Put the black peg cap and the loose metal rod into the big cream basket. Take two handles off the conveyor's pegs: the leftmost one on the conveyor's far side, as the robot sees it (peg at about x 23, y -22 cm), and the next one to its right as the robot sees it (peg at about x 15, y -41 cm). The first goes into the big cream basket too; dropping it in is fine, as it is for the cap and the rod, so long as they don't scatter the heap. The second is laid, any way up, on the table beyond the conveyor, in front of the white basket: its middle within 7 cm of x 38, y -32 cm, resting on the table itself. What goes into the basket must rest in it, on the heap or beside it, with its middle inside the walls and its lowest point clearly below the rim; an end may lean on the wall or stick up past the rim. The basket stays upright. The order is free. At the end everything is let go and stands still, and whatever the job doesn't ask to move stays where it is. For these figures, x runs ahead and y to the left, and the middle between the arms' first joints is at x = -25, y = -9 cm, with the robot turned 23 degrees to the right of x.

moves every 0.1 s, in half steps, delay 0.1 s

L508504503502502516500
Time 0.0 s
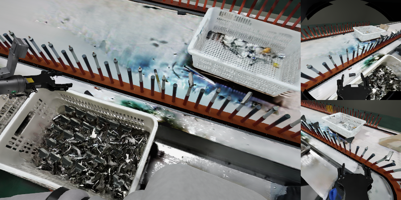C561 R667651274486558580598497519070e618631168 L418654356562559551566496425071e393633244

L516508507503504531500
L522506507505510536500
L522508507505512536500e484456504
L520508507505514535500e486450508
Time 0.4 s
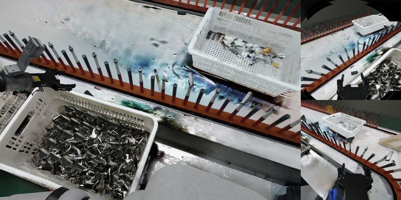C561 R667651274486558580598497519070e618631168 L421656358551569552563511423071e392630244

L518512502501516536500
L517512504503516535500
L520508507505518535500
L519508510504520533500
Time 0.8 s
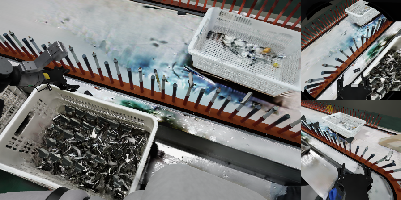C561 R667651274486558580598497519070e618631168 L424658359537579549549528418071e390622247

L520508512504522533500
L520510512503522531500
L520510512503524529500e497464531
L520512514501526530500e500464532
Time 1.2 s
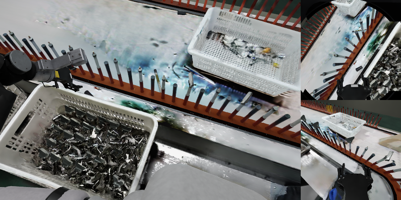C561 R667651274486558580598497519070e618631168 L427660362525585547528540413071e390617253

L518516514501526530500
L520516512500526523500
L516516509498524518500
L511516506498518516500
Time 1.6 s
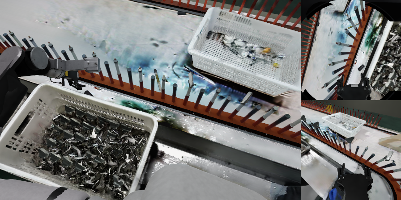C561 R667651274486558580598497519070e618631168 L431662365517588544504544410071e390612259

L507514506498514511500
L507514502497512510500
L503514503497512510500
L507512502497512508500
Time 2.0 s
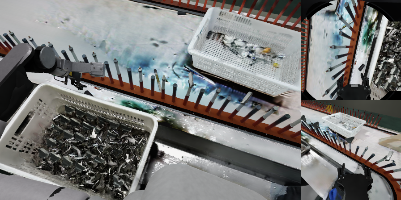C561 R667651274486558580598497519070e618631168 L433664366515590542491543410071e391610263

L505512502497512508500
L503510501498508507500
L500508500
L499504498
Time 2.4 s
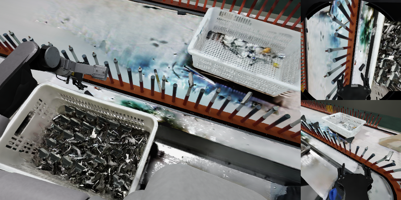C561 R667651274486558580598497519070e618631168 L433665366513591540483542411071e391609265

hold
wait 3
L502502499504516499500
L503502501506530498500
L497502503507532497500
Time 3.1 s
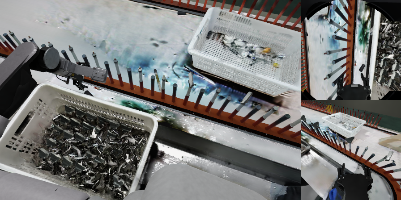C561 R667651274486558580598497519070e618631168 L434666366517590540475543413071e391609265

L498498507507534497500
L496500506506534500500
L497500508507534502500
L501504508505534502500
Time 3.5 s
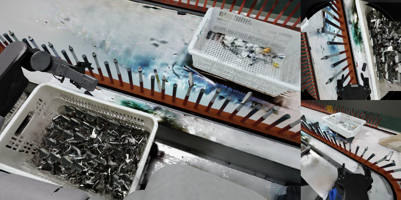C561 R667651274486558580598497519070e618631168 L435666367528588539454547425071e391609264

L502506510505534502500
L499512509502534506500
L497516508501534508500
L497522510500534511500
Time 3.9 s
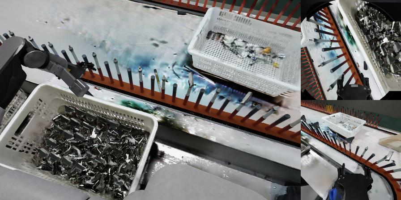C561 R667651274486558580598497519070e618631168 L435667368535588533435548441071e393607269

L497528508497532514500
L495534504492530518500
L494536502490528519500
L493540498486526520500
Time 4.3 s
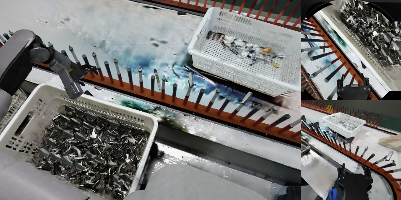C561 R667651274486558580598497519070e618631168 L434673369531592522418538458071e396604278

L492542495485522523500
L489544489483518528500
L487546483481516529500e538476550
L492548484482510526500e540474547
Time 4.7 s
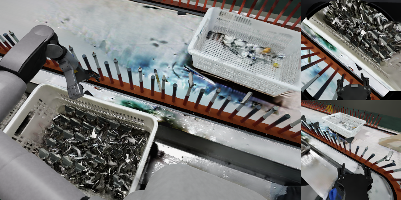C561 R667651274486558580598497519070e618631168 L432682367516598507407518468071e402601288

L489538487485504523500
L492530490488502518500
L493528494492500512500
L496526495495498508500
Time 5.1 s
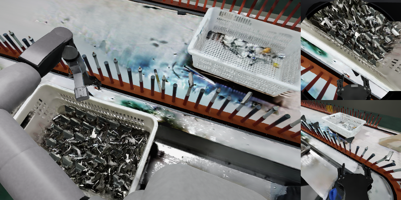C561 R667651274486558580598497519070e618631168 L431690364502600497405501470071e409598295

L498522494495496508500
L499516496496498506500e516490513
L499512498
L496506501499498503500
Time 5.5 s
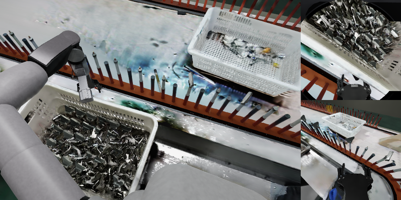C561 R667651274486558580598497519070e618631168 L430694363497600493405495469071e412598298

L499508503500498504500
L499510498498498505500
L499512496
L500508500
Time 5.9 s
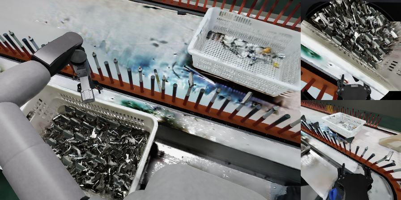C561 R667651274486558580598497519070e618631168 L430696363494600492406492468071e413598299

hold
hold
hold
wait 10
L499502498498500501460
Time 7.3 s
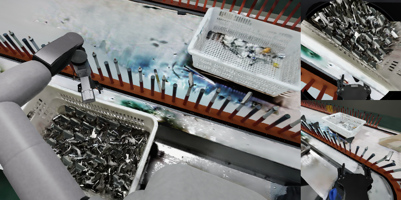C561 R667651274486558580598497519070e618631168 L430696363494600492406492468071e414598300

L499502498498500501460
L495504498499500503460
L495502498499498503460
L500498500500498500472
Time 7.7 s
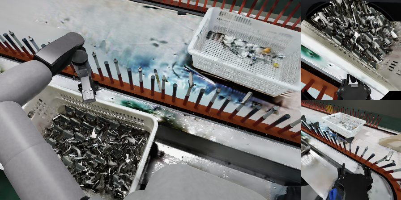C561 R667651274486558580598497519070e618631168 L430697363493599491406491468024e414598300

L502498499499500498481
L503498501499500498481
L503498501502500499481
hold
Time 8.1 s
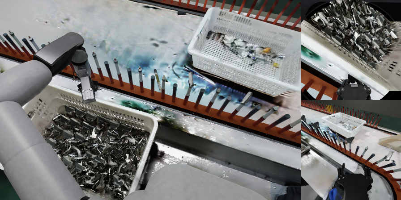C561 R667651274486558580598497519070e618631168 L430697363493599491406491468020e414598300

hold
hold
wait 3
L519464504505496485490
L539430506508490471490
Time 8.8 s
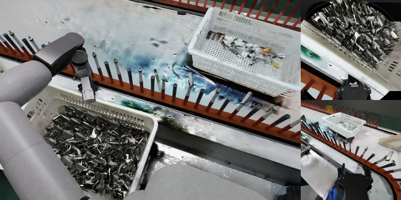C561 R667651274486558580598497519070e618631168 L431696363496600492406493467020e413598299

L542420508512488465490
L540428504512490465490
L535438495510488464490
L534444493508488465490
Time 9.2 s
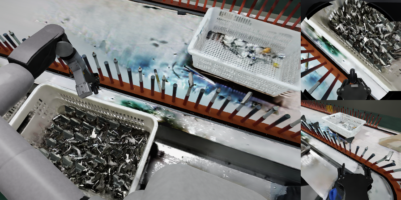C561 R667651274486558580598497519070e618631168 L439682363520598499410518460020e405597290

L529450487506488466490
L528452483506488466490
L524458478506486466490
L525460475504484466490
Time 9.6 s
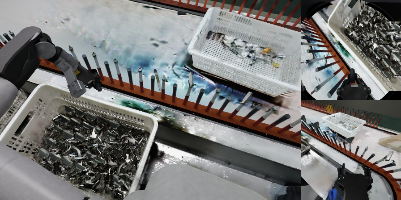C561 R667651274486558580598497519070e618631168 L445672360543590506422541453020e398601280

L525464469502484465490
L523466465500484466490
L521470460499482468490
L522472457497482469490
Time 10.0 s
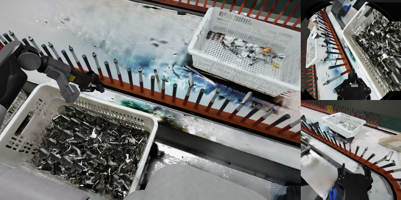C561 R667651274486558580598497519070e618631168 L450665353563577513440558445020e392609268

L522476451492480469490
L520480447488478470490
L521484443485478473490
L522490440484478476490
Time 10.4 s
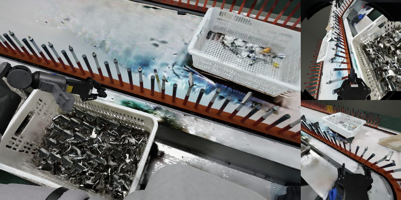C561 R667651274486558580598497519070e618631168 L455660344576563519463565433020e390619253

L521498438479478480490
L521502438476480483490
L522508440472480489490e504488438
L521514443469480493490e503476445
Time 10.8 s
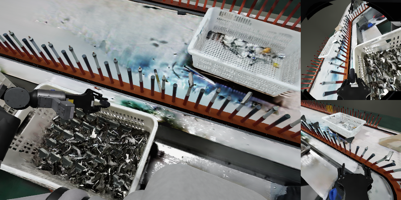C561 R667651274486558580598497519070e618631168 L459659332581555523484557420020e391624238

L520524445467484498490
L522526451468484500490
L521528455467486502490
L521532460465486503490
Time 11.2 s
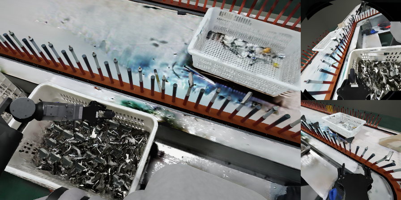C561 R667651274486558580598497519070e618631168 L464664322579558520496537407020e392621230

L521534464466488507490
L522536468465490509490
L523540470465492509490
L522544472466494511490e493500533
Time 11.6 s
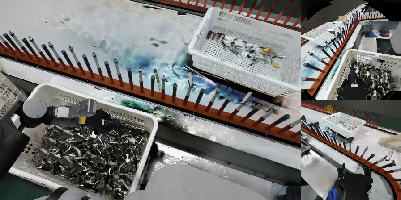C561 R667651274486558580598497519070e618631168 L468671316574566512505512401020e391618231

L522546472465494514490e494502541
L523542476466496513490
L519538478471498513490
L512536482475498514490
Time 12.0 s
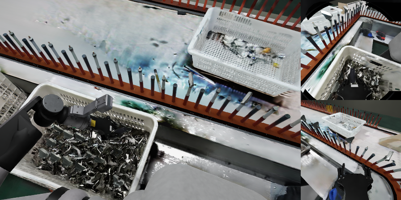C561 R667651274486558580598497519070e618631168 L472680311568574498510488401020e390617240

L511530483478500510490
L505518490487500505490
L503516490491500505490e500504517
L502516489490500508490e501504519
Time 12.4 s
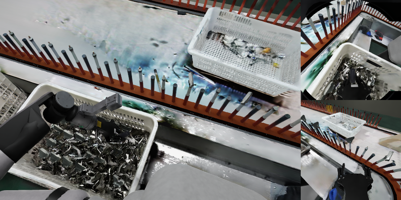C561 R667651274486558580598497519070e618631168 L473684308563577489512477403020e389615248

L505512490490502508490
L505510492491502505490
L503510492493500505490
L502510493493500505490
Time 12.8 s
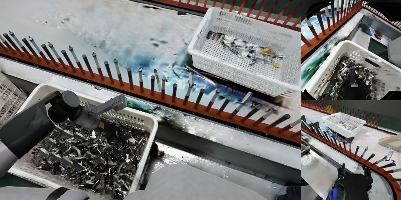C561 R667651274486558580598497519070e618631168 L474687306559579484513472405020e389615252

L503510492493502505490
L502510493493500505490
L500506496
hold
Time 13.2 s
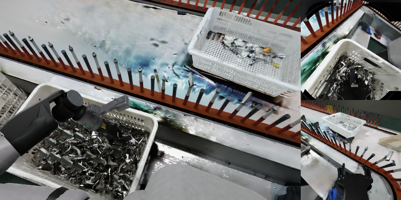C561 R667651274486558580598497519070e618631168 L475689305557580481513468406020e389614254

hold
hold
L498500501500500500540
L498498501500500500540
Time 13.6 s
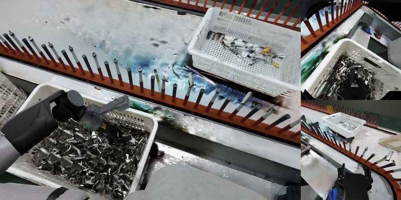C561 R667651274486558580598497519070e618631168 L475689305557580481513468406022e389614255

L496496501500500500540
L494494502500500500522
L512462508500500500508
L529432514
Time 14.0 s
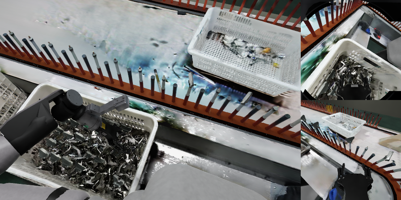C561 R667651274486558580598497519070e618631168 L474687305557580480514467407066e390614255

L538414520
L535410519
L533408519
L533408519
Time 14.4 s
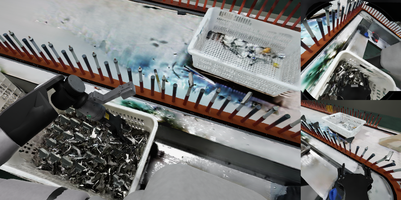C561 R667651274486558580598497519070e618631168 L481671308557580479514466407067e390613259

L520444514
L507480508
hold
hold
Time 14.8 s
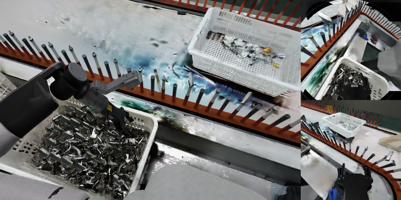C561 R667651274486558580598497519070e618631168 L484662310557580480513467406067e391611263

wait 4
Le500500500
L503498503502498499500e500502500
L508496510503498497500e499504498
L511496513504496494500e499508498
L515494518505494492500e499510498
L521490520505492490500e501512497
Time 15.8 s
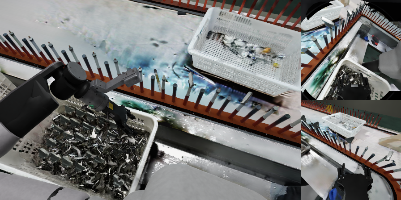C561 R667651274486558580598497519070e618631168 L486661312560579484515469406067e391612263

L524488523506492489500e502514499
L526486529508490486500e503516501
L531482531507490484500e503518503
L532480533507488484500e505520507
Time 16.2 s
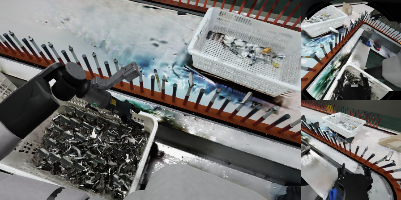C561 R667651274486558580598497519070e618631168 L491658317567573491518472406067e391615264

L536476533507488484500e505520509
L539474534506488483500e507520512
L542472535506488483500e508520514
L542472535504488483500e509522518
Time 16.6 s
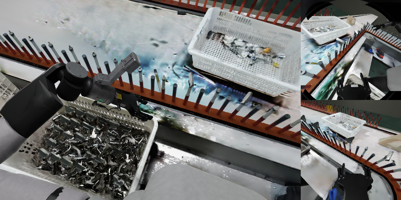C561 R667651274486558580598497519070e618631168 L499653324576565501524473407067e392618266

L545468534504488483500e510520522
L545466534504488483500e511518524
L546468530503488486500e513516527
L546470530502488489500e514512531
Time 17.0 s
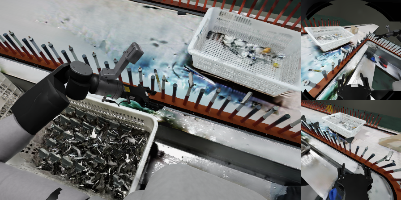C561 R667651274486558580598497519070e618631168 L508647331582556510530472409067e395622270

L546470525502490489500e515508533
L544470524503490490500e515504533
L540474521500492494500e517500534
L539476519500492496500e518496536
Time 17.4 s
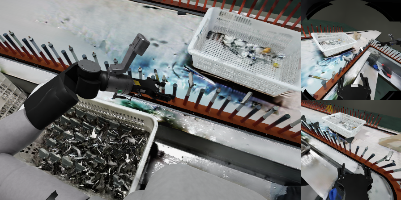C561 R667651274486558580598497519070e618631168 L516641337585550517535470411067e398623276

L537480518501492497500e517494534
L533484513500492500500e517490532
L528488513498492501500e516486530
L524490512499492503500e513484529
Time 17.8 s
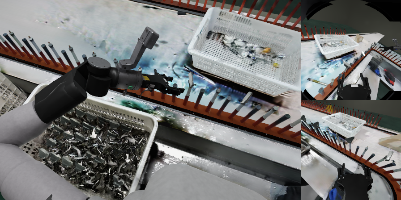C561 R667651274486558580598497519070e618631168 L523638340584549522541469414067e401622282

L520494512500492504500e515482527
L517494511500494504500e511482524
L512496510500494506500e510482520
L510498509502494506500e508482516
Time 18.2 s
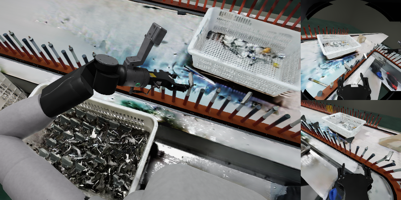C561 R667651274486558580598497519070e618631168 L526637343581552526547469417067e403618287

L509500507501496504500e507486512
L506502504500496504500e506488510
L503502503e505490507
Le501494504
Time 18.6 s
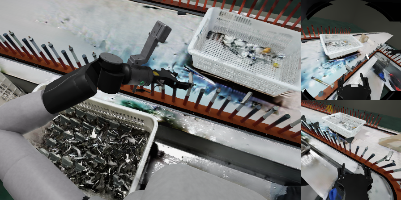C561 R667651274486558580598497519070e618631168 L527637344578555529551471419067e404615290

Le501498502
hold
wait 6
L514508509504486511500
L526516518508474521500
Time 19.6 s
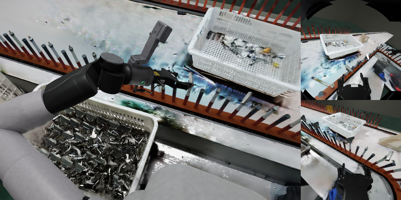C561 R667651274486558580598497519070e618631168 L527638346576556532554473420067e406615291

L541514506514476518500
L540514508515474518500
L538522505516474513500
L536522503519476510500
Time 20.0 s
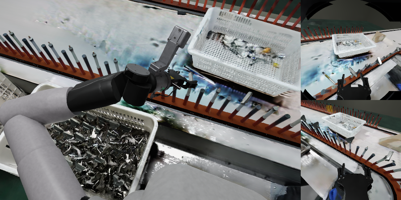C561 R667651274486558580598497519070e618631168 L532641350558562553573488433067e417618302

L523520498511488506500
L518520497505496502500
L508518510507492502500
L509522507504494500500
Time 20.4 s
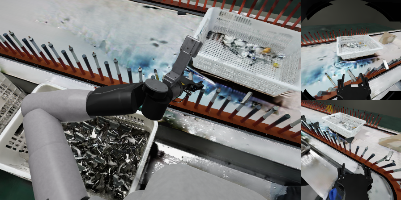C561 R667651274486558580598497519070e618631168 L536644351550558564580497440067e426621307

L508518505503496501500e511496506
L505516507503496501500e509490507
L503508507504496500500
L503508507504496500500
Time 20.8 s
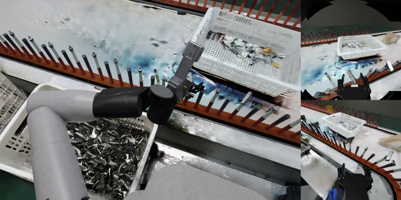C561 R667651274486558580598497519070e618631168 L538648352548557567582498443067e428621308

L505508507504496500500
L504512505
L503508501
L500504500e504492505
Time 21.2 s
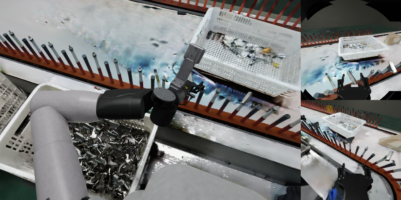C561 R667651274486558580598497519070e618631168 L538649353546555569583500445067e430622309

Le503492503
hold
hold
hold
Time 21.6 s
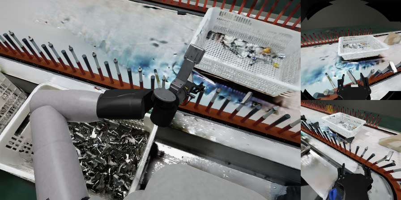C561 R667651274486558580598497519070e618631168 L538650353546555569583500445067e430621309

L501500502501498502460
L501498502500498500460
L502500499500500500460
L500500500500500500464
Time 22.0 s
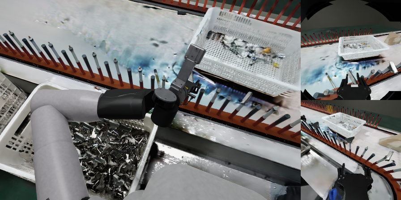C561 R667651274486558580598497519070e618631168 L539650353546555570584500445030e430621309

L500500500500500500476
L500500500500500500486
L500500500500500500486
L500500500500500500487
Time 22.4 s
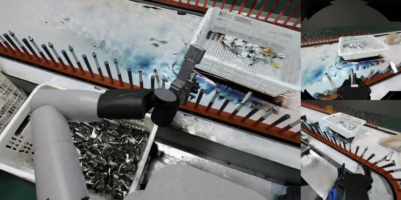C561 R667651274486558580598497519070e618631168 L539650353546555569584500445014e430621309

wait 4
L504458505507512508490
L507418508514524514490
L509410518520528514490
L509432518518530514490
L505458513515530516490
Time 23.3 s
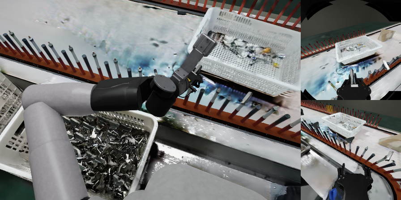C561 R667651274486558580598497519070e618631168 L541638354553554565571514431014e428615309

L501468513514530514490
L491486504508530516490
L482498498506530517490
L468506489502532516490
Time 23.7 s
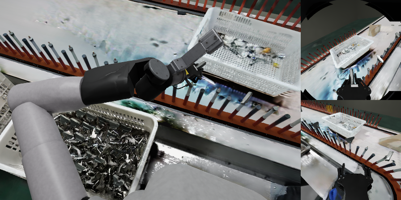C561 R667651274486558580598497519070e618631168 L541633354561556556550527418014e422610307

L453514479496530519490
L442514477493524516490
L440514472490522512490
L437514469489518511490e453476456
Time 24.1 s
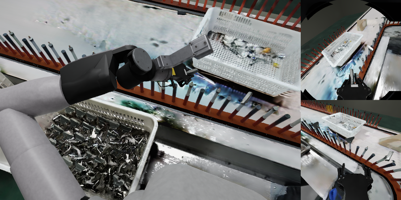C561 R667651274486558580598497519070e618631168 L532636349565565539527528408014e413606300

L438512468487514509490e457480456
L439512470486512508490
L439514470486510508490
L440516467486506508490
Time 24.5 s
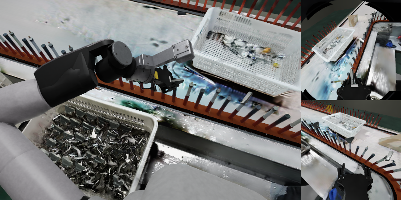C561 R667651274486558580598497519070e618631168 L520640341564573524514520403014e405603291

L442514467483506506490
L442518467482504505490
L440518472482502505490
L443522468483502506490
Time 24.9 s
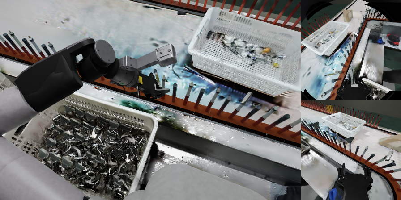C561 R667651274486558580598497519070e618631168 L508643334561578512509508401014e399604283

L444524470482502505490
L445528468482500505490
L444530470482498505490
L447536469482498505490
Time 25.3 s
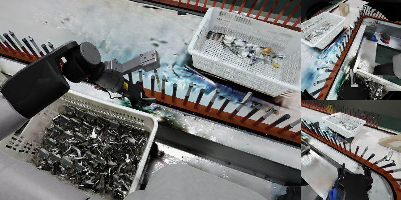C561 R667651274486558580598497519070e618631168 L497648327558581501507496400014e395605276

L449540468482496503490
L451544467482496503490
L452546469482496505490
L454550470484494504490
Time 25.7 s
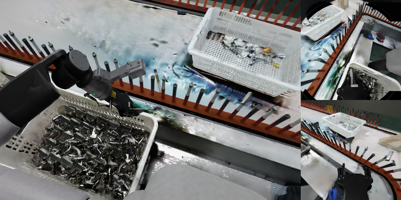C561 R667651274486558580598497519070e618631168 L487656321556582492510484402014e392607268

L458552473486492503490
L459556473486492503490
L462558474488492502490
L465562475490490502490
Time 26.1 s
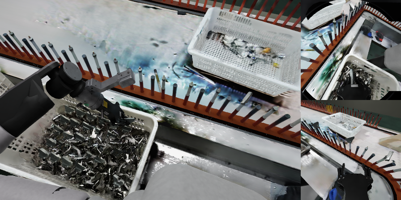C561 R667651274486558580598497519070e618631168 L478666316555582488515476404014e390607261

L467564476490490502490
L474560476492492501490
L478550483494492500490
L483542485496492500490
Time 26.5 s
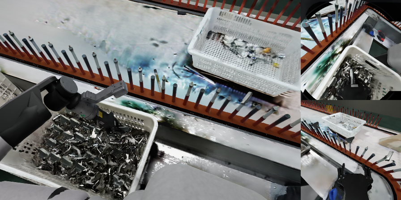C561 R667651274486558580598497519070e618631168 L472678312555582487521472406014e389607255

L490524491
L492520490
L493522494498498501490
L491524493
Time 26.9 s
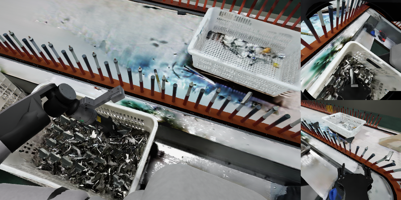C561 R667651274486558580598497519070e618631168 L471683311556582488523470407014e389606253

L493518494498496501490
L494516496
L496514495
L496512495498498501490
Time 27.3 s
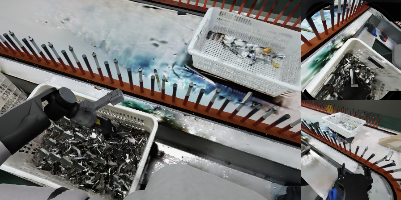C561 R667651274486558580598497519070e618631168 L469686310556582489525470408014e389606253

L494512496
L496512495500498500490
L497510497
L499504496
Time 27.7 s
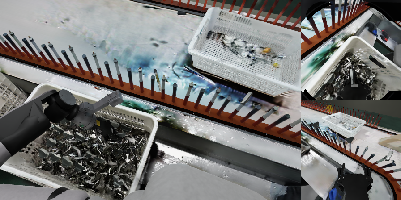C561 R667651274486558580598497519070e618631168 L469688310556582489527470408014e389606253

hold
hold
L497498499498500501514
L495496498498500501514
L496496501500498500511
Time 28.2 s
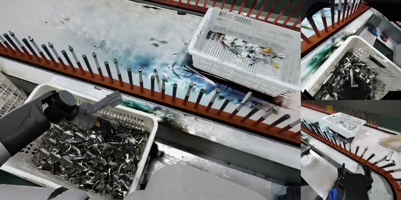C561 R667651274486558580598497519070e618631168 L469688309556582489527469409019e389606252

hold
hold
hold
hold
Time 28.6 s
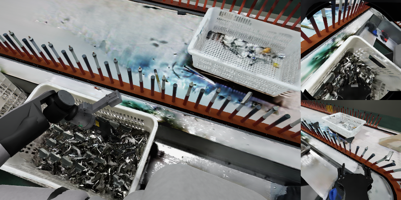C561 R667651274486558580598497519070e618631168 L468688309556582489527469409026e389606252

hold
L511458506508494486523
L522416513516488475523
L525400525520488469515
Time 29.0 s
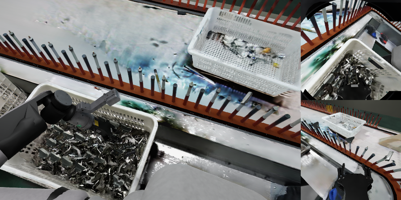C561 R667651274486558580598497519070e618631168 L470683310561579493528470409040e389606248

L527402530519490467500
L529408542519492465500
L534414549517494466500
L536422561515496466500e498502529
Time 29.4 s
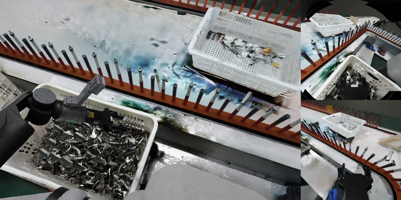C561 R667651274486558580598497519070e618631168 L476663316579561507528475407049e389608240

L540428570516500468500e499498552
L531448565510502477500
L529462558509502484500
L528468556508504486500
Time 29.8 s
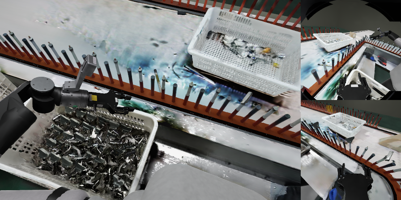C561 R667651274486558580598497519070e618631168 L484649329590543512523478405049e389608249

L528470556508506488500
L529474558507506491500
L529478558506506493500
L529480559507508495500
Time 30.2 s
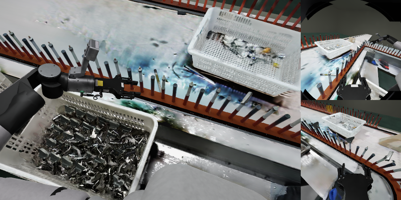C561 R667651274486558580598497519070e618631168 L489643341593535511518482403049e391608261

L530482561507508497500
L531486563509508501500
L531488563508508503500
L531492563508508505500
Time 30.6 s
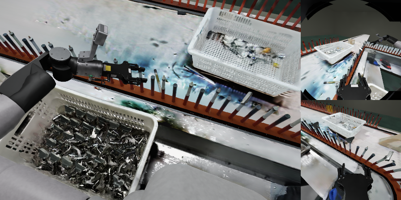C561 R667651274486558580598497519070e618631168 L495640353594533508513486402049e395606276

L531494565510508509500
L530500566511510513500
L530502566512510515500
L529510564512510521500
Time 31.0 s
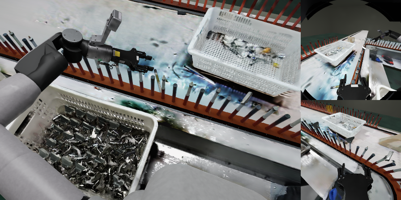C561 R667651274486558580598497519070e618631168 L501640366592540504507493400049e404604290

L530516561514512525500
L529524558513512527500
L525536555514512531500
L520540546515514533500
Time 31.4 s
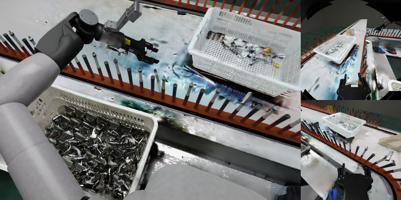C561 R667651274486558580598497519070e618631168 L506645378583556501499503400049e417601302

L517542538514514535500
L512546532514512535500
L512548525513514534500
L507552519513514534500
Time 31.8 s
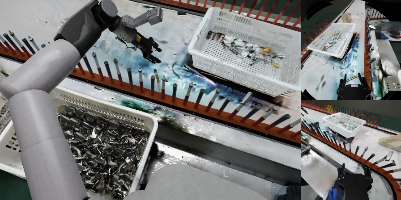C561 R667651274486558580598497519070e618631168 L509655385567574500488512401049e430598310

L506554515513514534500
L502556510511516534500
L500558506511518534500
L499560503511520534500
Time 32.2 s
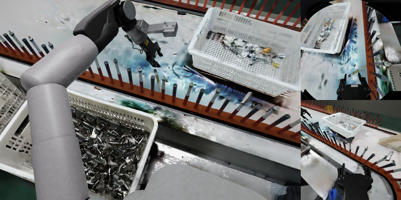C561 R667651274486558580598497519070e618631168 L509666388547588502474516405049e441597314

L497562499508520533500
L497538497505512519500e536490505
L496534495502510516500e531490503
L487532501504512522500
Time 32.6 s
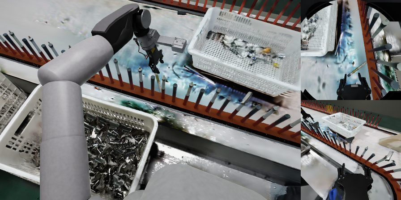C561 R667651274486558580598497519070e618631168 L509676388531595502461515409049e450597316

L495534498505514519500
L494526496502510512500
L494520496500508511500
L495518498500508511500
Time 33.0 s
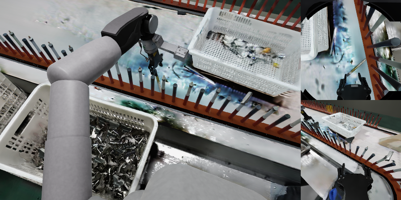C561 R667651274486558580598497519070e618631168 L508681387520598503452512413049e455597317

L497520497502508510500
L495518498501508508500
L496514495501508508500
L495514498501506508500
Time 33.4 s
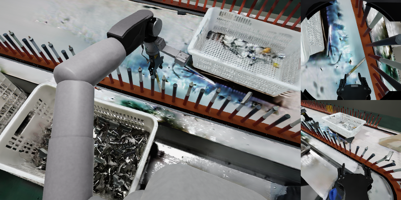C561 R667651274486558580598497519070e618631168 L508684387515599502447510416049e458598317

L497514497501506508500
L495512498500506506500
L495508498
L496504500
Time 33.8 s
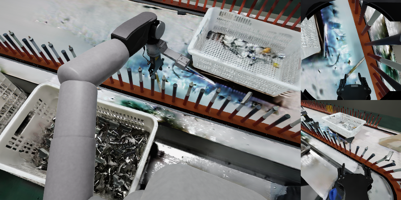C561 R667651274486558580598497519070e618631168 L507686386511599502444508418049e459598317

hold
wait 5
L502518495500496506500
L503534490499494509500
L506538487499494509500
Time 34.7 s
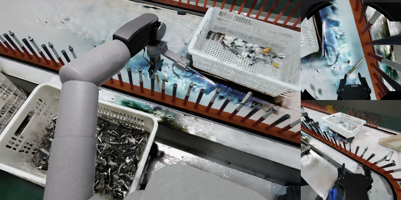C561 R667651274486558580598497519070e618631168 L507689386508600503445506417049e460599317

L502522495500496504500
L503516497
L502518499499502503500
L502520499
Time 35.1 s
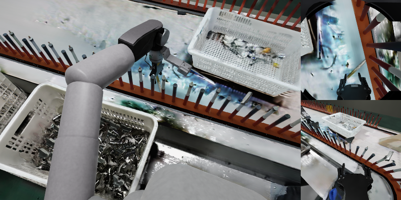C561 R667651274486558580598497519070e618631168 L507693385504600502446504416049e463601318

L502516499
L500512500
L501510502
L501508502500502500500
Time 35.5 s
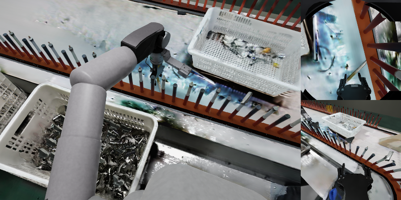C561 R667651274486558580598497519070e618631168 L507696384503600501445503416049e464603318

L501508502
L502510499
L501514497
L500514496
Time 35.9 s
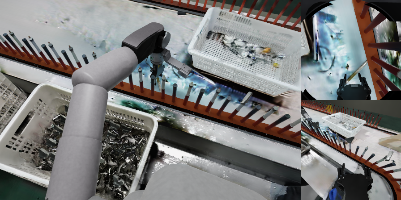C561 R667651274486558580598497519070e618631168 L508697385503600502445503417050e465604318

L500512496
L500512496
L500514496
L500512496
L500512496
L500514496
L500514496
L499512496
L498512494
L500514494
L500514494
L500512494
L500512494498500501460
L500510494498500501460
L501510497498502501461
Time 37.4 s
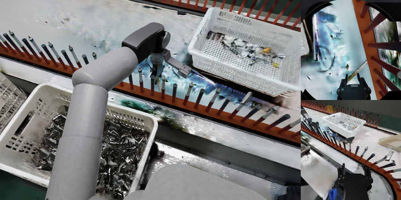C561 R667651274486558580598497519070e618631168 L508697385503600501445503417030e465604318

L501506497498502501479
L500502500500500500488
L500502500500498500488
L499502498500500500488
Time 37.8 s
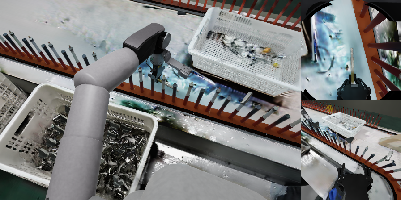C561 R667651274486558580598497519070e618631168 L508698385503600501444502417012e466605318

hold
hold
hold
hold
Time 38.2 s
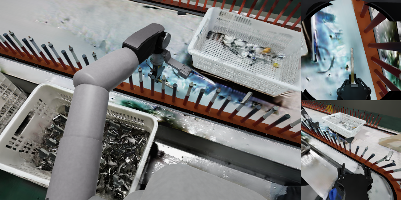C561 R667651274486558580598497519070e618631168 L508698385503600501444503417012e465604318

L510458505501502487490
L520412512504504473490
L521380522508506465490
L517380517508510465490
L512390508507514463490
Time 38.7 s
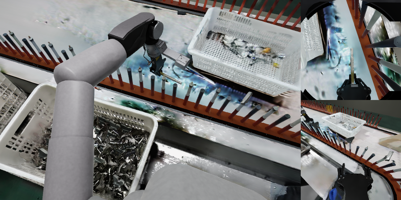C561 R667651274486558580598497519070e618631168 L510683386520598503442514420012e455597317

L510396505509514462490
L504406499510514464490
L503410490508516465490
L495416482508518465490
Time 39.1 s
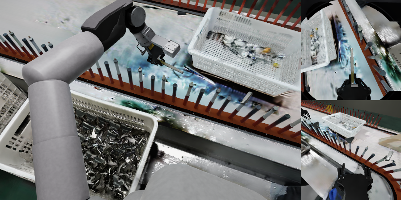C561 R667651274486558580598497519070e618631168 L512664385545589504440533427012e442592314

L493418477510518466490
L488424468510518466490e437486469
L487426462510518466490e438490468
L478440453510516470490
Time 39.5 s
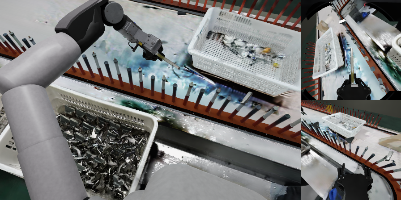C561 R667651274486558580598497519070e618631168 L511650379565576501441552438012e429591308

L477446447508516471490
L478452444509514473490
L478458444508512477490
L477466440507512480490
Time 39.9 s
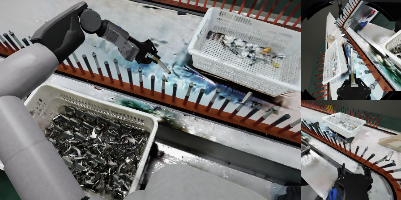C561 R667651274486558580598497519070e618631168 L506641368578562497446566448012e416593300

L478470442510510481490
L475478441509508484490
L474480439507508484490
L475486441506506489490
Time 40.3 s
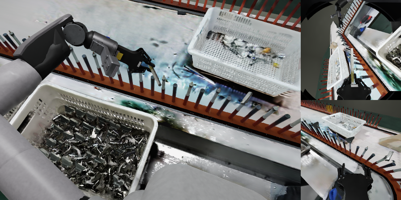C561 R667651274486558580598497519070e618631168 L501638355584553494450574455012e405597291

L475490441507504491490
L474494439505504492490
L473498440504504494490
L473504442505502496490
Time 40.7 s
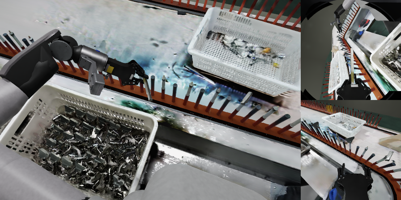C561 R667651274486558580598497519070e618631168 L496638342587549493453578459012e397602279

L474508444506502498490
L472512444
L473516446503500501490
L474522448504500505490
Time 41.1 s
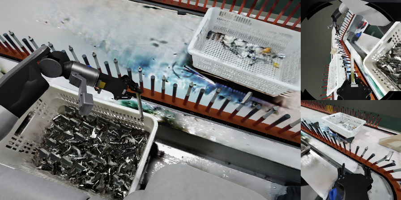C561 R667651274486558580598497519070e618631168 L490642330587549493452578461012e392608267

L472526451503500507490
L474530454501498508490
L473536457500498511490
L473542459499498513490
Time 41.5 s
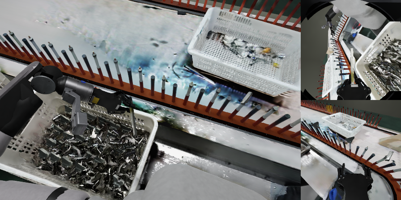C561 R667651274486558580598497519070e618631168 L485649320583555493447575461012e390614256

L473544463499498515490
L475548469498498518490e496490467
L477552473497498520490e497480475
L477558473496498523490
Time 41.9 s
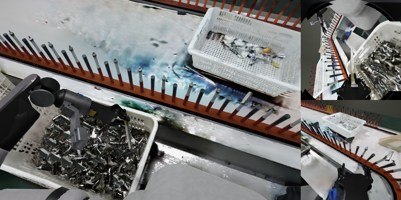C561 R667651274486558580598497519070e618631168 L479659313576565494439568460012e389615249

L476560477496498523490
L479560485494500524490
L480564488492500524490e499476524
L484560491492502524490e500474534
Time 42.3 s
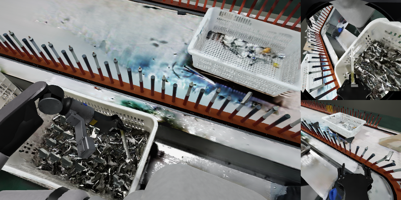C561 R667651274486558580598497519070e618631168 L475672309563577492428555457012e389613248

L487550494493502522490
L490540497496502517490
L493522498497502510490
L494518500497502508490
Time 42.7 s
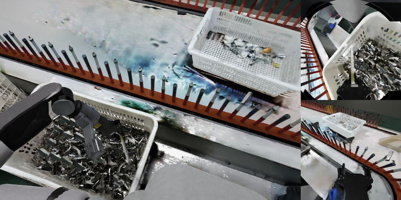C561 R667651274486558580598497519070e618631168 L472681308552584489421543456012e389610254

L493522505497502510490
L494522502497502510490
L496516501497500508490
L494514502498500507490
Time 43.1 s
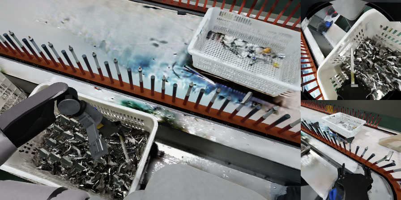C561 R667651274486558580598497519070e618631168 L472685308547587487418537456012e390609257

L494514502498500505490
L496512501498500505490
L497512503498500505490
L496510501498502505490
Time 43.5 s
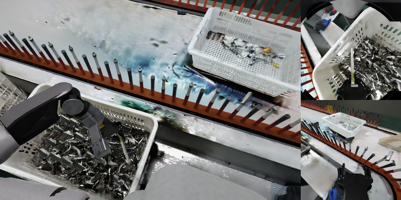C561 R667651274486558580598497519070e618631168 L471688308544589486417534455012e390609260

L496506501
L497502503
L497502503
hold
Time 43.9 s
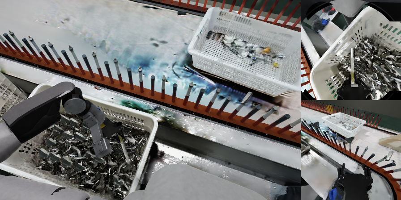C561 R667651274486558580598497519070e618631168 L471689308542589485416532456012e390609261

hold
hold
L498498501500500500514
L498494501500500500514
L498494501502500499512
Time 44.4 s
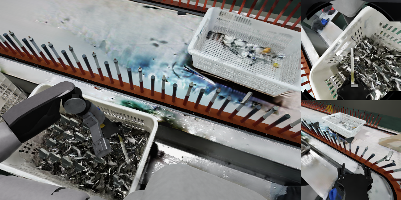C561 R667651274486558580598497519070e618631168 L470689308542589484416531456018e390608261

L499496503
L501498504
L501496504
L501498504
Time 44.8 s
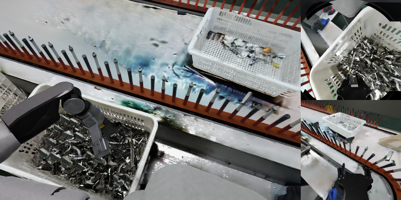C561 R667651274486558580598497519070e618631168 L470689308542589485416532456025e390609261

L501498504
hold
hold
L525468503496490489522
L549438505491480476522
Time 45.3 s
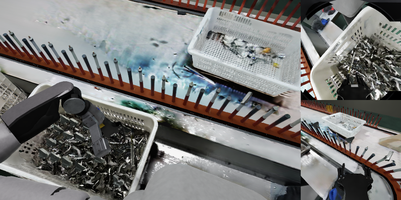C561 R667651274486558580598497519070e618631168 L471687308544589485417533454029e390609261

L557428510490478474514
L558430512488476475500
L561432513485476478500
L561434515483478479500
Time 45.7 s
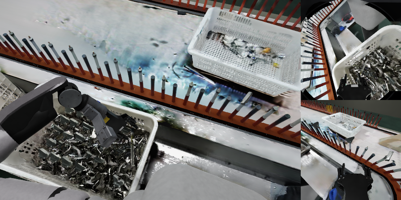C561 R667651274486558580598497519070e618631168 L483673310562577486434542438047e390609260

L565438518481478479500
L565442518478478483500
L564452516478480487500
L562458517480482488500
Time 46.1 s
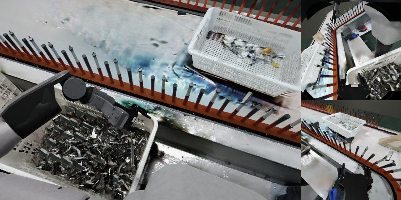C561 R667651274486558580598497519070e618631168 L497660314574566487451539422047e391608264

L560466516481482490500
L557470514479484491500
L559474514479484491500
L558478518480482493500
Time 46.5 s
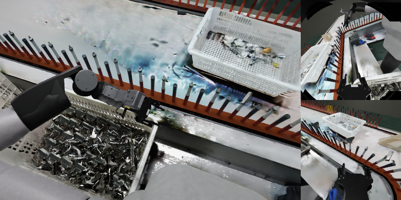C561 R667651274486558580598497519070e618631168 L509653317581557488466529411047e394606273

L561484515479484495500
L563486512479484495500
L563490512481484495500
L563494512481482496500
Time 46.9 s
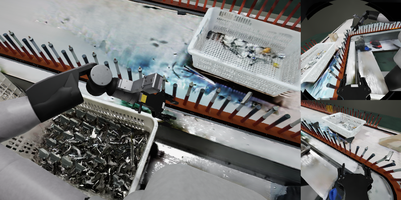C561 R667651274486558580598497519070e618631168 L522648321585552491480517404047e398604282

L564496512484482498500
L565496507484484498500e532506545
L566498505484484498500e534510545
L567500506487482499500
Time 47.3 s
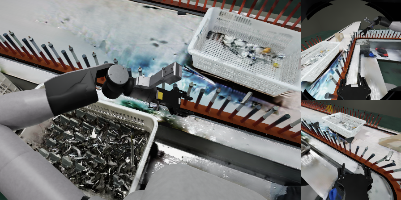C561 R667651274486558580598497519070e618631168 L536647324587549497494506400047e405603291

L566500505489480500500
L565498503491480499500
L566498500492480501500
L568496499494480502500
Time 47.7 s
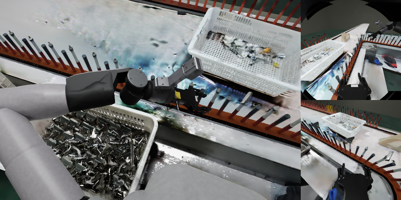C561 R667651274486558580598497519070e618631168 L549646327587548509511498401047e414604300

L569492497497478503500
L565492496498476505500
L541494490500488504500
L535494491500488504500
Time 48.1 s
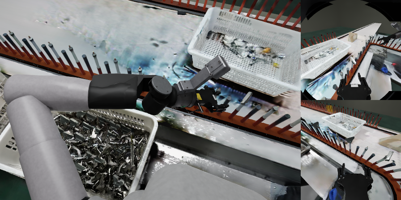C561 R667651274486558580598497519070e618631168 L561644328583551522528497404047e426603309

L536492499498482507500
L540488493500486504500
L529490497501490502500
L522494496500490504500
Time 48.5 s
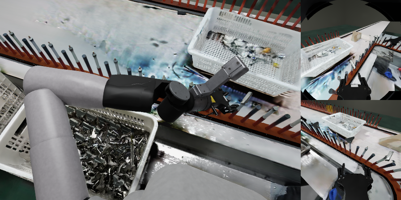C561 R667651274486558580598497519070e618631168 L568643328578554531538498408047e436602313

L520494497500488504500
L519492495501490504500
L516496496500494504500
L514494497499494503500
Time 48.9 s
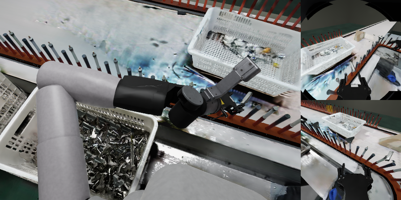C561 R667651274486558580598497519070e618631168 L571642327574556537545499411047e444600316

L513496499501492502500
L512496498501494502500
L512496498499494503500
L509496501
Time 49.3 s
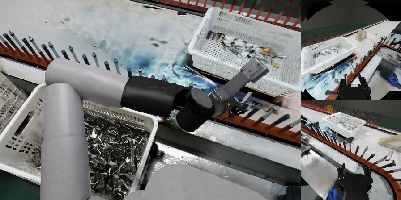C561 R667651274486558580598497519070e618631168 L573641327571558541550500413047e449599316

L506498500e507508502
hold
L499504498
L498504501
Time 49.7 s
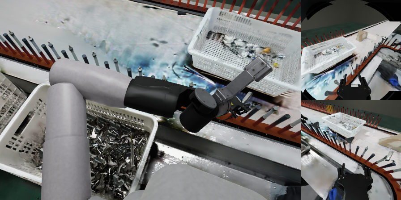C561 R667651274486558580598497519070e618631168 L574640327570558542551500414047e451600317

hold
hold
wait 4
L511512506500488500500
L520522514500476500500
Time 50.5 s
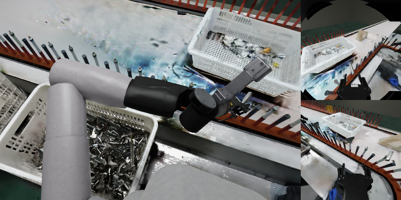C561 R667651274486558580598497519070e618631168 L574641328569558543553500415047e452600317

L529532508500480500500
L529530508500486500500
L523526510498488501500
L513514506498494501500
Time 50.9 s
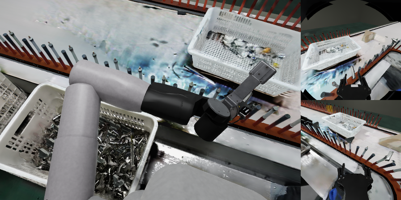C561 R667651274486558580598497519070e618631168 L579645331563557552564500423047e461603318

L510512505
L511512506
L510514505e515490499
L510512503e513486499
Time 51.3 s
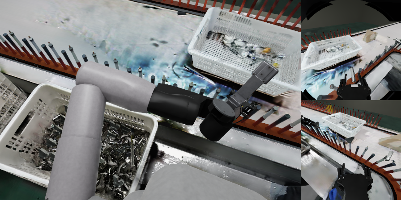C561 R667651274486558580598497519070e618631168 L582648332562558553565499424047e465604318

L508506505
L508504505
L508506505
L508506503
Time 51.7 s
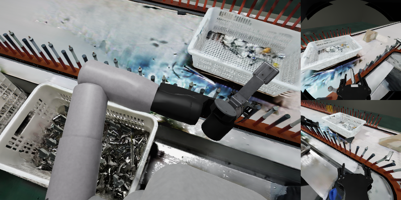C561 R667651274486558580598497519070e618631168 L583649333562558553565500424047e466603318

L504506500
hold
hold
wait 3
L500500500500498500460
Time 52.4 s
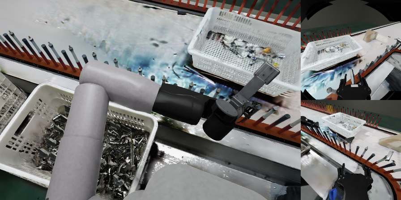C561 R667651274486558580598497519070e618631168 L584650333562558553565500424047e467603318

L500500500500498500460
L500500500500500500465
L498500501500500500485
L498500501500500500487
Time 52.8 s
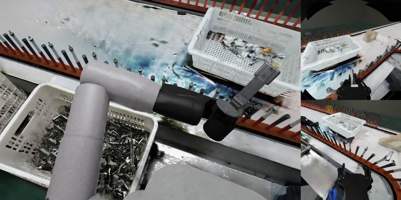C561 R667651274486558580598497519070e618631168 L584650333562558553565500424014e467602317

L500500500500500500487
L500500500500500500487
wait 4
L499458509501504502490
L498414516499510503490
L496418545499512503490
L490454564498512505490
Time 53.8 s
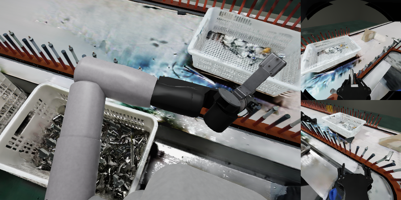C561 R667651274486558580598497519070e618631168 L584642335563560548561500420014e465599317

L482494571497510508490
L484506570496510506490
L480524565495510508490
L480530564495510508490
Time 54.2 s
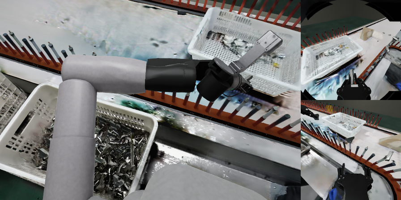C561 R667651274486558580598497519070e618631168 L582641347565565540552500415014e459596317

L479536557493508509490
L477540556493508509490
L477542552495508508490
L475546552495506508490
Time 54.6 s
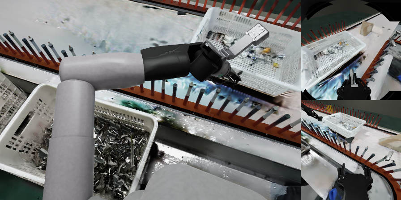C561 R667651274486558580598497519070e618631168 L578648357563571531545500411014e458597317

L474548549495506508490
L472548545495508508490
L473548542497508508490
L473548542497506508490
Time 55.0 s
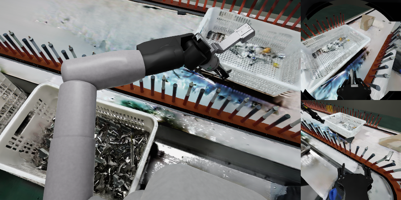C561 R667651274486558580598497519070e618631168 L573658366561576525539499408014e459598317

L474550538498504505490
L473550541498504505490
L473554536497504503490
L476554537499504503490
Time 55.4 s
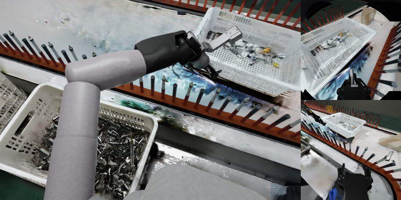C561 R667651274486558580598497519070e618631168 L567668374559578520535498406014e461601318

L479558534
L481558535499502503490
L491534521
L498532518502502499490
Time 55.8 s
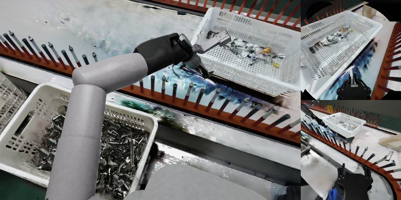C561 R667651274486558580598497519070e618631168 L563679380558579518532498405014e464605318

L505534518
L498542516
L499522509
L507516506
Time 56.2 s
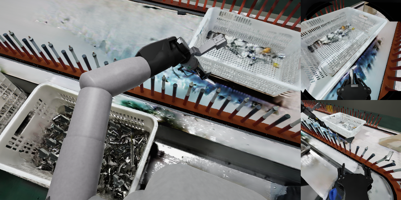C561 R667651274486558580598497519070e618631168 L563685383559579518532498405014e468609318

L511516506502502499490
L512518504
L508514505
L508510503
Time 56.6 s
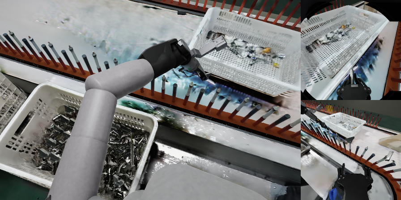C561 R667651274486558580598497519070e618631168 L565688384559579518531499405014e471611317

L506510504501500497490e504516499
L506510504e504516499
L510508503
L510504503
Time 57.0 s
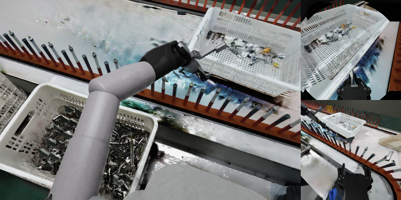C561 R667651274486558580598497519070e618631168 L566691385560578518531499405014e473614317

L506502500
hold
hold
L503496501
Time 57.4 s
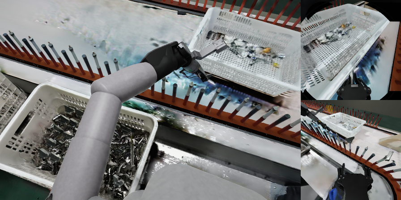C561 R667651274486558580598497519070e618631168 L567691385560578518531499405014e474615316

L503496501
hold
L503498501502500499522
L500498500502500499522
L500500500500500500518
hold
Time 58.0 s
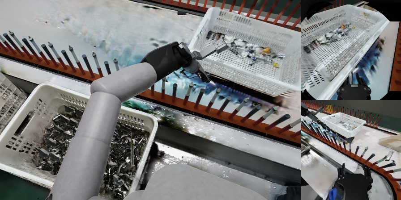C561 R667651274486558580598497519070e618631168 L567691385560578519531499405032e473615316

hold
hold
hold
L481458495
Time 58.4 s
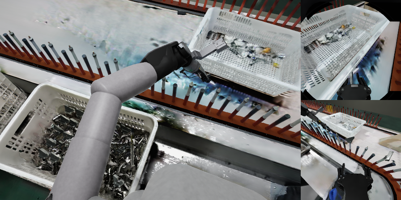C561 R667651274486558580598497519070e618631168 L567691385560578519531499405035e472614317

L463414488
L458382492
L460380490
L476426494
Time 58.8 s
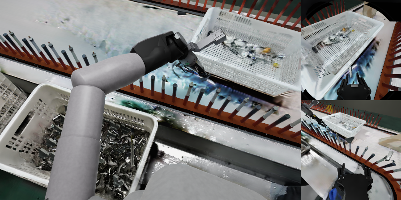C561 R667651274486558580598497519070e618631168 L560676383559578518531499405035e462606318

L494470500
hold
hold
hold
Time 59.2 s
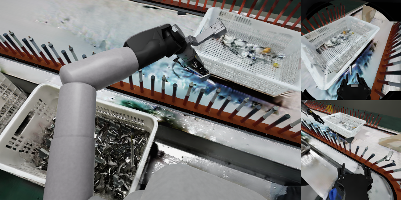C561 R667651274486558580598497519070e618631168 L558669382560578519531499405035e458601318

hold
hold
hold
hold
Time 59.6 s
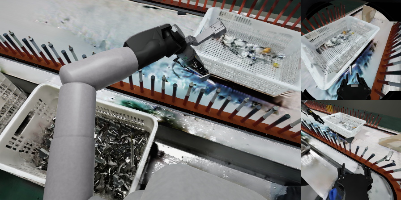C561 R667651274486558580598497519070e618631168 L558669382560578519531499405035e458601318

hold
hold
hold
hold
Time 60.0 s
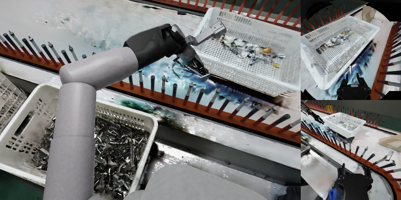C561 R667651274486558580598497519070e618631168 L558669382560578519531499405035e458601318

hold
hold
hold
hold
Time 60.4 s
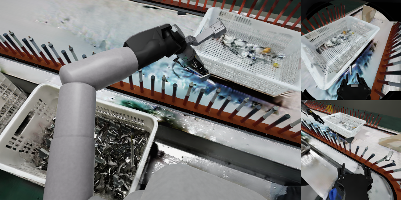C561 R667651274486558580598497519070e618631168 L558669382560578519531499405035e458601318

done
